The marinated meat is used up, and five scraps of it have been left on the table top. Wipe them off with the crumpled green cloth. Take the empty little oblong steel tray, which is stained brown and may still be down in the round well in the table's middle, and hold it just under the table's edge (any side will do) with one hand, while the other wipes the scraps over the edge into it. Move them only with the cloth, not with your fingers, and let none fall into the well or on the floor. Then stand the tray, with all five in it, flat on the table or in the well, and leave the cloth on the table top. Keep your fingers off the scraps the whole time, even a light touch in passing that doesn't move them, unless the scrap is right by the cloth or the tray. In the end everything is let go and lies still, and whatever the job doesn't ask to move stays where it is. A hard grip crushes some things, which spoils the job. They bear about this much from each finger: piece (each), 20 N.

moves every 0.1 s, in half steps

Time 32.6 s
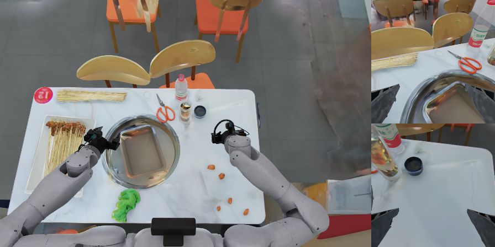C570 R552789346494582556599498513082e610742254 L428787346524558578596499472082e380712234

R489504493498504502460 L501504484498502502500
R475508488497508506460 L501506468494504501500
R446518473495514512467 L500516434488506505500
R429528462493520513487 L500522410483510507500
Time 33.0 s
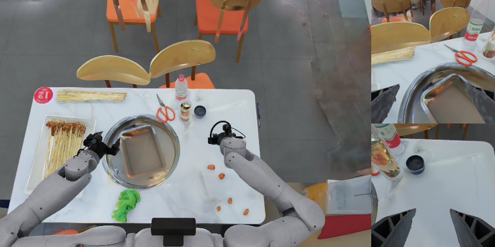C570 R547791343496583555600503503039e607746255 L429788338525562574595499469082e381705232

R398536447488526519500 L503530376477514508500
R381540437488532525500e441558535 L499532357473514510500
R366544432488532527500e431558536 L500536347471516511500
R369542434488532525500 L500534347471516511500
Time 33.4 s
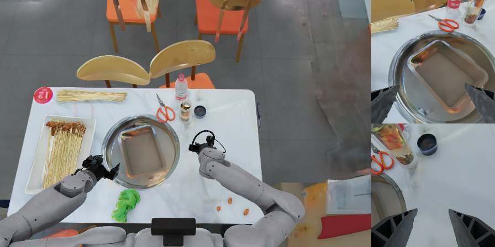C570 R526799332496587550596517477037e596756262 L430794310528575560591499458082e385686229

R365538434486532527500 L500534347471514511500
R368544430484534527500 L500534347471514511500
R371540436488534523500e438480585 L502532348471516509500
R379534443490534521500e429480580 L501532350473514510500
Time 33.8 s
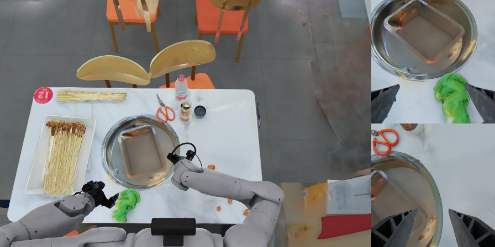C570 R500808318492591541581530450037e581761271 L430801280528587541586497448082e391674229

R378534445490532521500 L501536374475510508500
R375538443490534523500 L505540396479508506500
R378552447488534525500 L511554439486506505500
R386566452486534525500 L521568466490504501500
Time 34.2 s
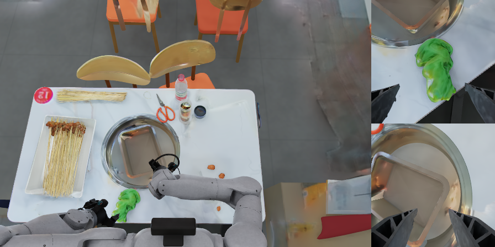C570 R480815310488591539562537431037e565764276 L431808264525592529583495444082e391674232

R411570466486532521500 L523560494
R424566475486528519500 L518546504
R451552486489520513500 L509522507
R467538487491514507500 L504508502
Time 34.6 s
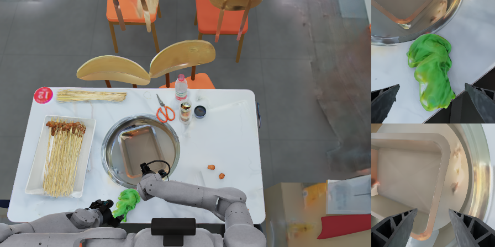C570 R465828306483592534542538418037e552773267 L434817264527592528582493444082e385687233

R484520495496508504500e479518468
R492508495e488512477
R499504494
hold
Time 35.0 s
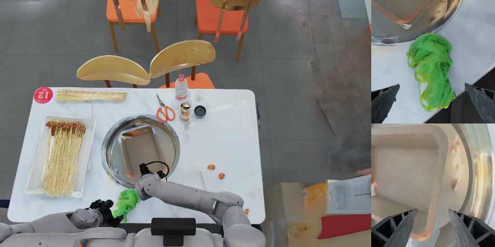C570 R463830305483593534539538416037e550775263 L434817264526592527582493444082e385687233

hold
hold
hold
R501512506502508496500 L502512502
R501526512503514490500 L501524506500496500500
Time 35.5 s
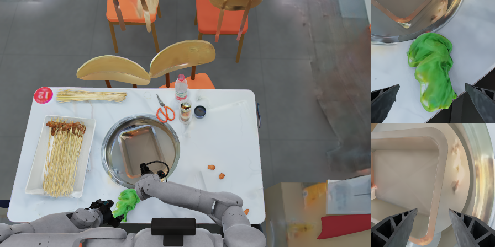C570 R464831306484592535537538415037e549775263 L434818264526593527582494443082e384688233

R497542514503516490500 L507538509
R494546520503514490500e447514459 L511546511500496500500
R496550518501510494500e454518450 L513546513
R490554503496506500500 L515544513
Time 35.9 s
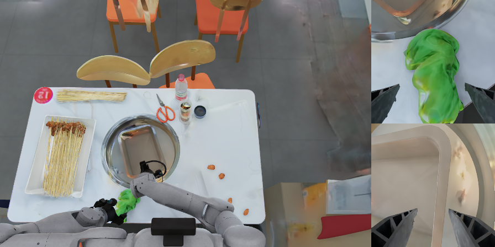C570 R463841311494592539532538413037e540777257 L435828266525593528584494446082e381700233

R493544505 L513538511
R497536508 L511530509
R497520506e484506476 L505516507
R500508500e490506479 L504506502
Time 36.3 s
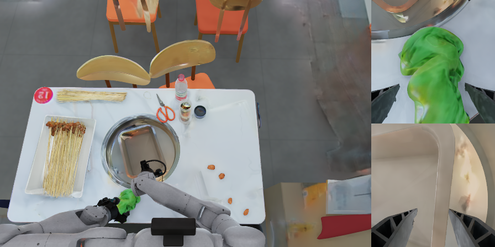C570 R463846313495592539531538413037e537778254 L437833268525593528584494446082e380707232

R495502491
R498500496
hold
hold
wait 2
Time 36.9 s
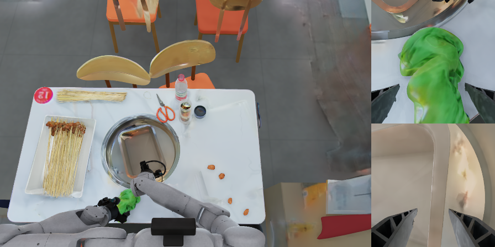C570 R463846312494592538531538413037e536778253 L437833268525593528584494446082e380708232

R500500500500500500463 L500500500498500498473
R500500500500500500463 L500500500500500498473
R500500500500500500477 L498500502500500500484
R500500500500500500491
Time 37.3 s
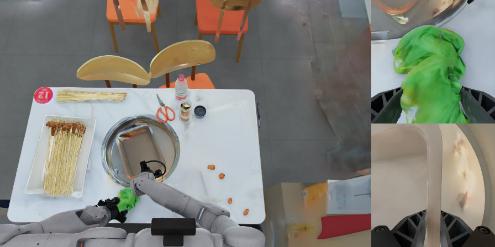C570 R463846312494592538531538413009e536778253 L437833268526592528584493446058e380708232

R500500500500500500492
R500500500500500500492
hold
R500488500
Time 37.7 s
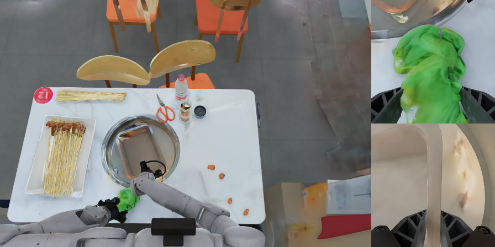C570 R463846312494593537531537413009e537778253 L437833267526593528584493446057e380708232

R502474500500498500492
R505448509502490500492
R511426515504486500492e527500510
R520410528506476503492e541498518
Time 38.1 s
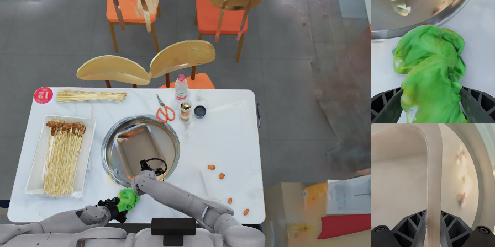C570 R465836312492593536539536415009e541778256 L437833267526593528584493446057e380708232

R528408525502468504492
R536414529504468500492
R535416535506470501492
R524438526504478502492
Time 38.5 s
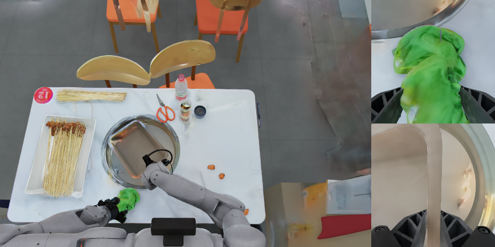C570 R470823314484593532555535425009e550776261 L437833267526593528584493446057e380708232

R518454524506486503492
R509476513504494500492e522486526
R503486508e512488521
R501490510
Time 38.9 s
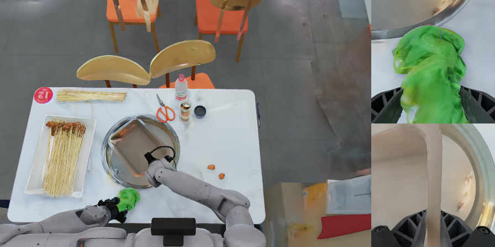C570 R472818316482593532560536428009e555774264 L437833268526593528584493446057e380708232

R497492508
R497492506
R497494506
R498494504
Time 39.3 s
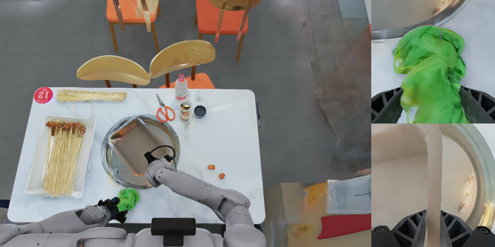C570 R472817317482593533560537429009e555774265 L437833268526593528584493446057e380708232

R498496502
hold
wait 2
R514500497500496500492
R529500495500494500492
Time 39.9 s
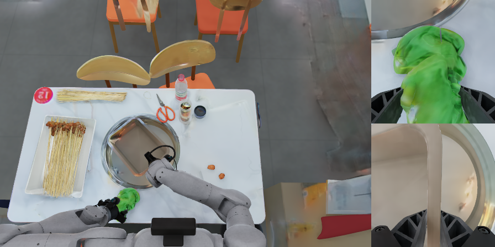C570 R473816317481592533561538430009e558774265 L437833268526593528584493446057e380708232

R563504490500490500492
R588506482500486500492e603482489
R623508477500482498492e636466480
R644506479502476496492
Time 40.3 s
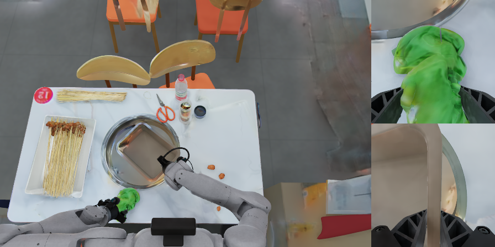C570 R490816312475592531569539439009e577769261 L437833268526593528584493446057e380708232

R657504478502476496492
R661508470500478496492
R663508468500478496492
R665510469499476494492
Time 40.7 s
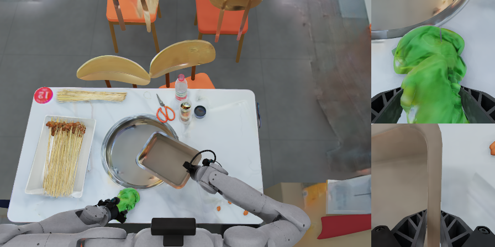C570 R517816307468591526579541454009e604753248 L437833268526593528584493446057e380708232

R665510469499476494492 L516500501500504500500
R665508469501478494492 L530500503500508500500
R668508465499478492492 L566498506500516498500
R670508463497478492492 L588498508500520498500
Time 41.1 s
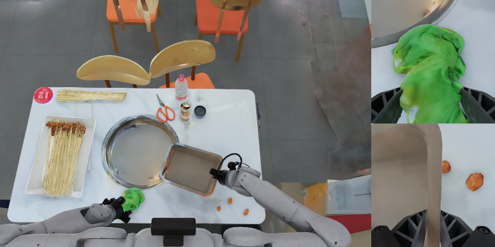C570 R545816301463590521586542470009e619726237 L444833268527593525579494439057e381713232

R668508461499478492492 L605496513502522496500
R665506452499478492492 L607496516502524496500
R647508425497480494492 L606496524502520496500
R631506405497482494492 L605496533502518496500
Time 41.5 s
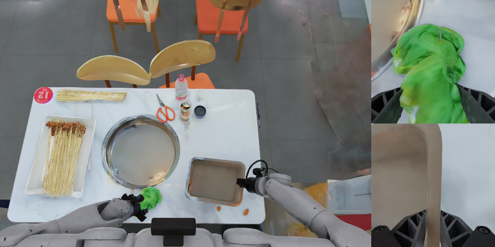C570 R572817290461591516590541487009e620701232 L463833271530593520568494427057e383731233

R599504378494486495492 L603496543502514496500
R574502364496490496492 L598496551502510496500
R542502349496494496492 L591496560502506496500
R524502344494498495492 L586496566502504498500
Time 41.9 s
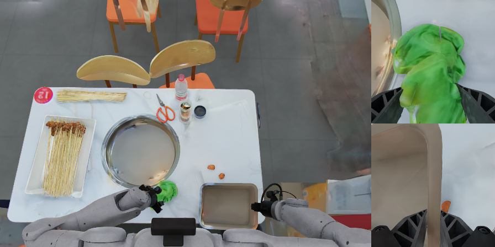C570 R584817265461591514592540494009e616686231 L481833280532593518563493423057e392750238

R510500342494498499492 L584496570e560568566
R508500344494498499492 L584494570500502496500e562552576
R507508350494498499492 L578496573502506498500
R505518358494500499492 L574496575
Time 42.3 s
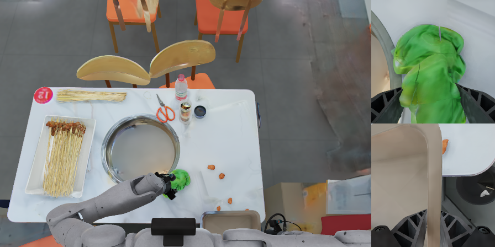C570 R584818237461591513592540497009e615683232 L496833294533593518562493422056e404761251

R502546386 L569496576502504498500
R498568411494500499492 L563496582502506500500e556494593
R493594447 L552498589502508500500e552480595
R489612467 L546496596502508500500
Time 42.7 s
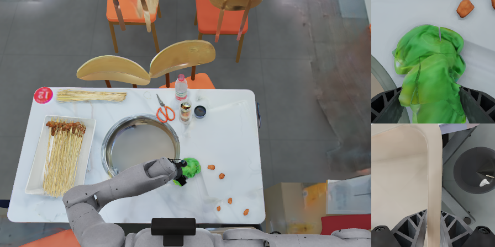C570 R585833222462592511592539496009e619698231 L507833310534593516559492419056e416760268

R487616485 L537498598502506502500
R487612493 L540498596502508500500
R489586509 L553498583502510500500e563450584
R492562523 L564498576504510502500e575446583
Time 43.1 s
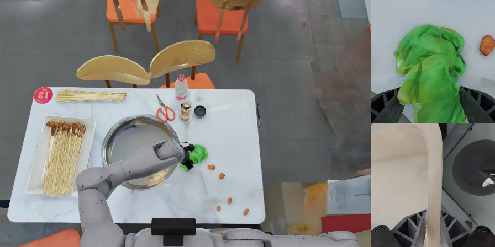C570 R583851222461592510592539496009e621716230 L515833325536592514555491417056e425755281

R497532538 L576496553504512502500
R502514544 L585498534502510502500
R504504545 L573500517502508500500
R506502541 L553498509502508500500e554472527
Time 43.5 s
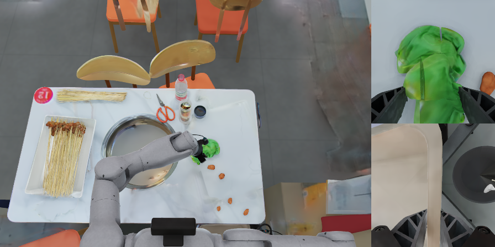C570 R582855231461591510592540496009e621720230 L531833333536592513549492413056e442750290

R506500523 L524500502e526474518
R505500507 L508498505
R504500496
R504500496
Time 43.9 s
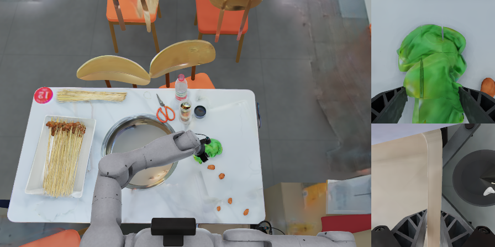C570 R582855233461591511592540496009e621720230 L533833334536593513548494413056e445747292

R504500496 L502500496
R504500496 L502500496
R504500496
R504500496
R502500496
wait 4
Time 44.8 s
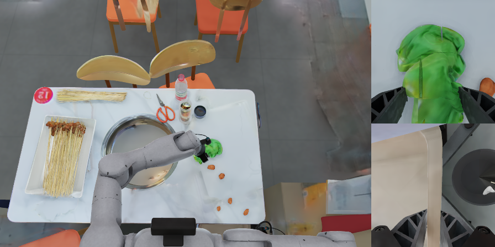C570 R582855233461592510592539496009e621720230 L533833334536593513548493412056e445747292

hold
L507502487500502500500
L516502473500506500500
L526502454498512500500
L531502443498516500500e513484509
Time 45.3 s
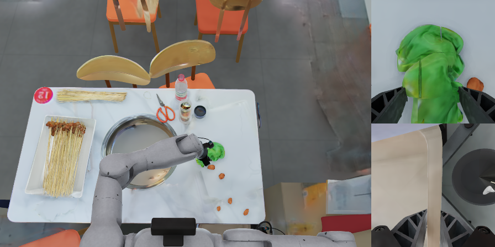C570 R582855232461592510592539496009e621720230 L537833328537592510543493410056e446747292

L536502439498516500500e517480512
L533500445502518502500
L533498443502518500500
L535500441500516500500
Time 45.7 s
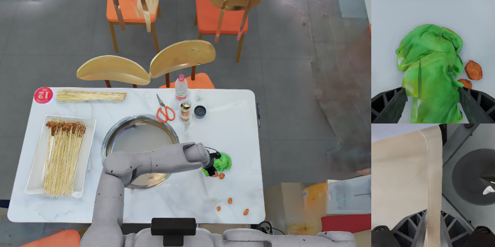C570 R582855232461592510592539496009e621720230 L544833316538592506533493406056e449745293

L531502441500516502500e525486508
L532502437500518500500e527480510
L523498440502522500500
L518500437500522502500
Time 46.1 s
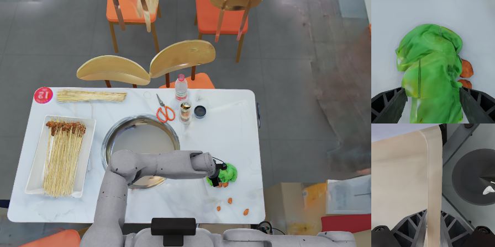C570 R582855232461592510592539496009e621720230 L549833305538592502522493403056e453743295

L512500433500522500500
L506500432500524500500
L502500432500522500500e513476511
L500498434500518500500e515474511
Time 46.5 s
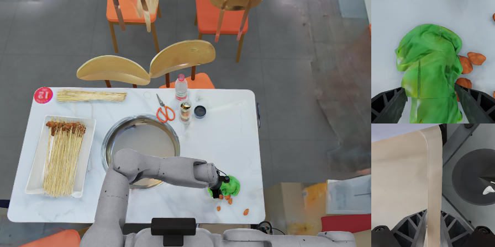C570 R582855232461592510592539496009e621720230 L551833290538592495506492400056e455741295

L498498436502514502500
L498500434502510502500
L500500428
L501502424
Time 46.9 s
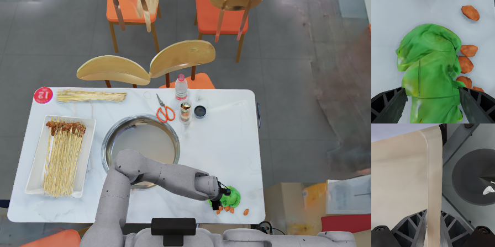C570 R582855232461592510592539496009e621720230 L551833278537593495500495400056e457742295

L501502426e510506497
L501500426e514502497
L498500432
L500500430
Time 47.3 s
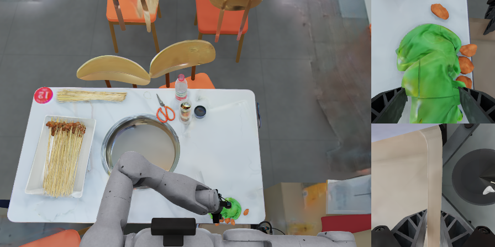C570 R582855232461592510592539496009e621720230 L551833266537593495500495400056e459744294

L500500436
L501500448e514502497
L500500472e512494501
L499500492
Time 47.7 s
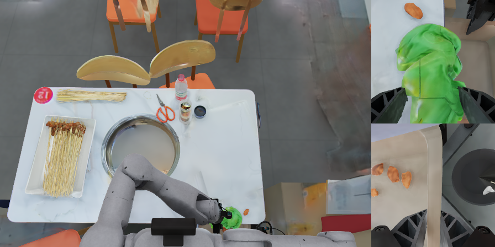C570 R582855232461592510592539496009e621720230 L551833256537593494500493400056e461746292

hold
hold
hold
hold
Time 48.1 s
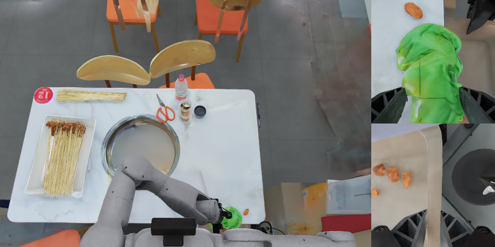C570 R582855232461592510592539496009e621720230 L551833256537593494500493400056e461746292

hold
hold
hold
hold
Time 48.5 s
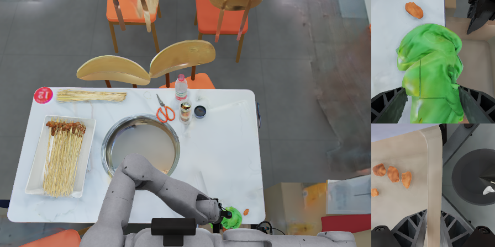C570 R582855232461592510592539496009e621720230 L551833256537593494500493400056e461746292

hold
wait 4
R516500501 L501500516
R534500501 L501500532
R554502501 L500500566
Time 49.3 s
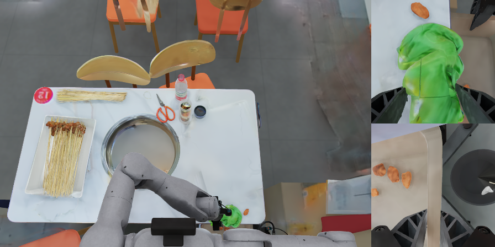C570 R586855233461591510592540496009e621719230 L551833260537593493499493400056e460744294

R562502500 L500500588
R566502500 L505500607
R566500500 L511498605e509456517
R556500499 L537498584e534468507
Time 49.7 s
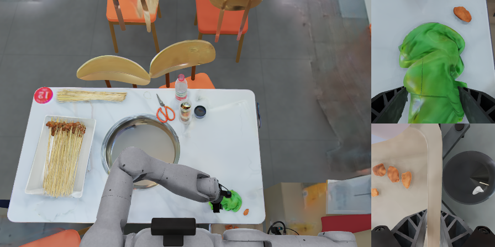C570 R598855233461591510592540496009e621719230 L552833278537593493500493400056e461737296

R548502498 L557498557
R528502499 L580498523
R508502499 L594498508
L578498483
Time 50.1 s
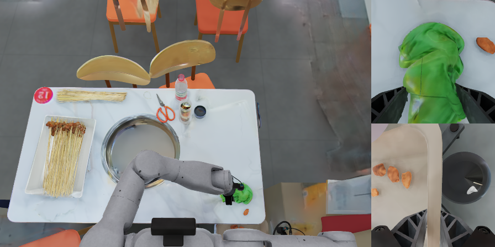C570 R603855233461592510592539496009e621719230 L567833284537593494500494400056e474737294

L555498471
L527500448
L512500431
L503500418
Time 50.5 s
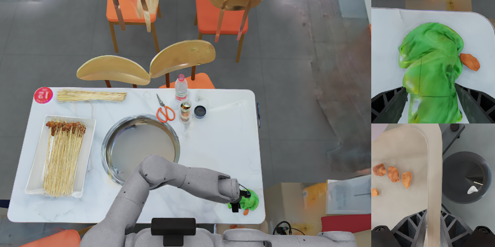C570 R603855233461592510592539496009e621719230 L572833277537593496500495400056e478739291

L501498418
L501498420
L501500420
L502500430
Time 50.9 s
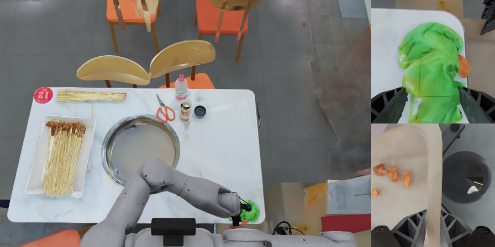C570 R603855232461592510592539496009e621719230 L572833262537593495500495400056e479744288

L503498440
L501500466
L502500482
L501500494
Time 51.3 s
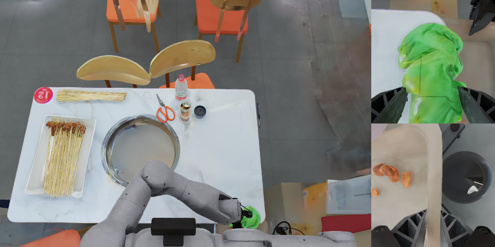C570 R603855232461592510592539496009e621719230 L572833257537593494500494400056e480746287

L501500494
L501500494
L501500494
L500500496
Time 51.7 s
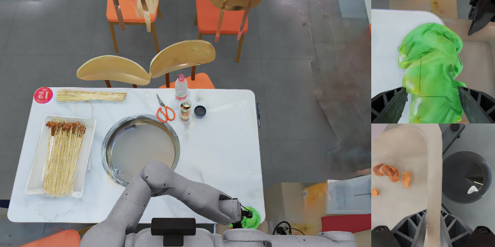C570 R603855232461592510592539496009e621719230 L572833256537593494500494400056e480746287

hold
hold
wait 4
L495500514
L488500527
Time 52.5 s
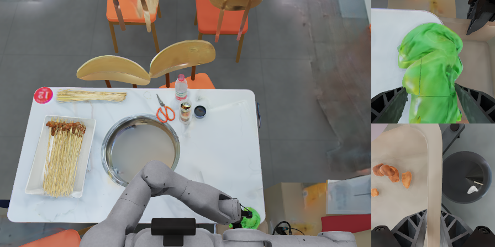C570 R603855232461592510592539496009e621719230 L571833257537593493499493400056e478745287

R501500484 L473500560
R501500468 L461498579
R501492446 L435500577
R500486436 L416498561
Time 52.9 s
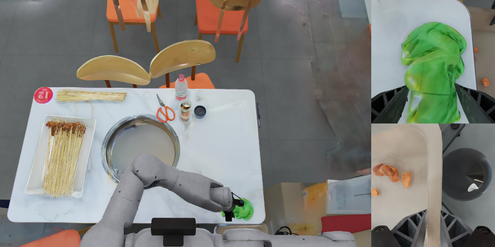C570 R603854226461591511592539496009e621718230 L562833268537593493499493400056e469741293

R498456452 L401500533
R499430472 L398500519
R503394492 L395502507
R503370494 L393500509
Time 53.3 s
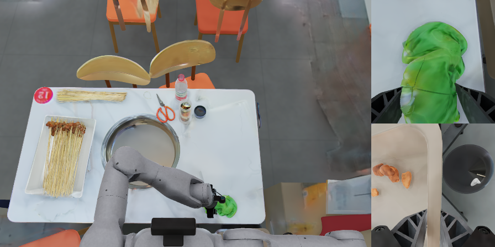C570 R601839221460591510591540496009e620705231 L542833271537593493499493400056e452737297

R503372510 L393500509
R502386524 L393500509
R501420558 L393500507
R497446584 L393500507
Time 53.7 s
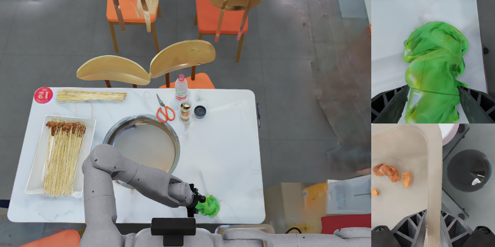C570 R600821226461591509592540495009e616686232 L524833272537593493499493400056e437732297

R493474622 L399500507
R492492640 L403498507
R488500652506498499492 L425498505e434478478
R487500651 L447498505e450486479
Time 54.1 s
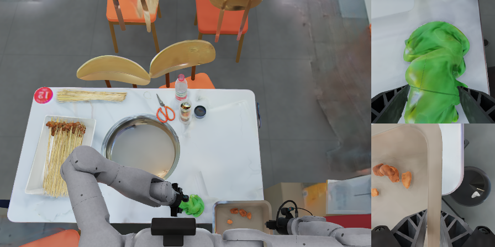C570 R597818254462592508592539495009e615684232 L505833272537593494499493400056e422726294

R488502639 L474500502
R488502631 L490500503
R489512595
R492520570 L500498504
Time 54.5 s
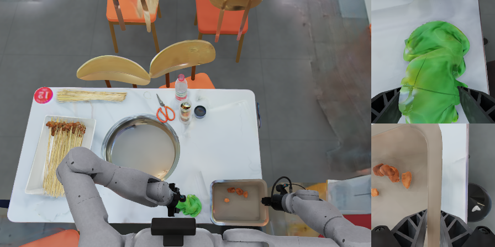C570 R596820275462592509592539496009e618692232 L503833272537593493500493400056e419726292

R495530538
R496530528
R497532514
R499530508
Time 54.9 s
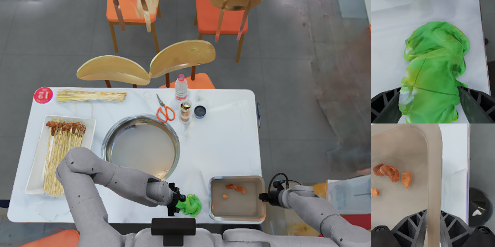C570 R595826279462592510592539496009e620700232 L503833273537593494500494400056e419725292

R500518504
R500506502
R504502500
R504502500
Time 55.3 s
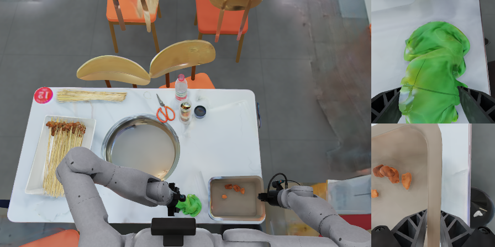C570 R594827279461591510592540496009e620702232 L503833273537593494500494400056e419725292

R504502500
R504502500
R504502500
R504502500
R504502500
R504502500
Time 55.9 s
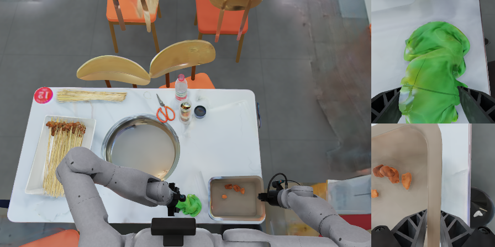C570 R594827279461591510592540496009e620702232 L503833273537593494500494400056e419725292

R504502500500500500528 L500500500500500500524
R504502500500500500528 L500500500500500500524
R502502500500500498522 L500500500498500500514
hold
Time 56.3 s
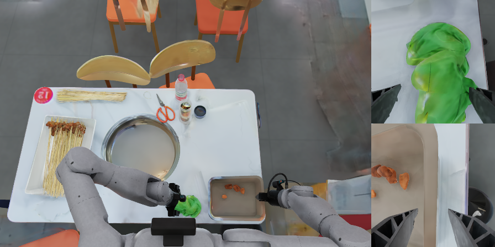C570 R595828279462592510592539496036e620702232 L503833272537593493499493400079e419725292

hold
hold
hold
R508484499 L496488502
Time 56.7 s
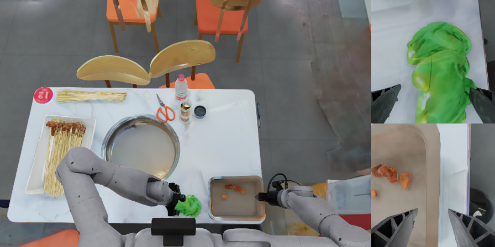C570 R595828279461592510592539496036e620702232 L503833272537593493500493400079e419725292

R514470497 L492478501
R525446494 L482456502
R533426493 L476440502
R529412495 L463430509
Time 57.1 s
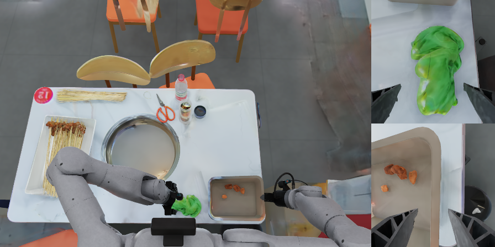C570 R599816278461591510592540496036e618691232 L499823273537593493500492400079e413718290

R518408496 L453428512
R506428499 L446438517
R504450500 L444448519e437454442
R500474500 L457464514e450470451
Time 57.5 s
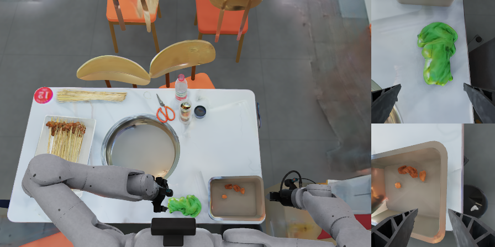C570 R600804277462592510592539496036e614680230 L489812276537593493499493400079e402707281

R500490500 L471476511
L486488503
L494496501
hold
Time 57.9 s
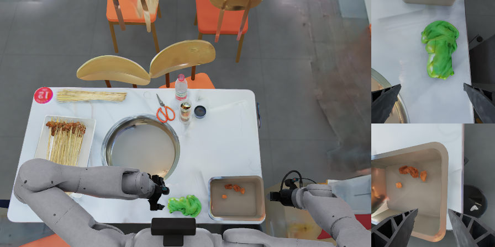C570 R600803277462592510592539496036e613679229 L486810277537593493500493400079e399705278

hold
hold
hold
hold
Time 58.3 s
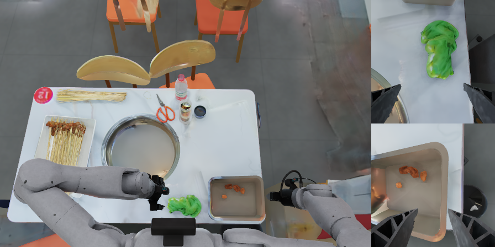C570 R600803277462592510592539496036e613679229 L486810277537593493500493400079e398705278

hold
hold
hold
hold
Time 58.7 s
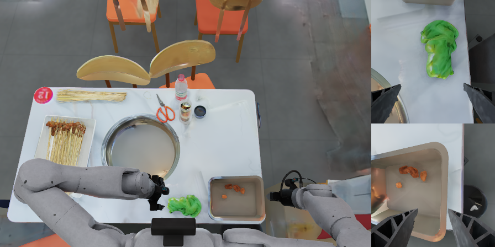C570 R600803277462592510592539496036e613679229 L486810277537593493500493400079e398705278

hold
hold
hold
hold
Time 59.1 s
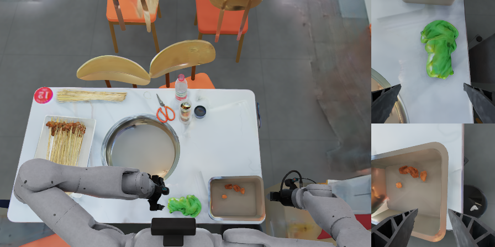C570 R600803277462592510592539496036e613679229 L486810277537593493500493400079e398705278

done
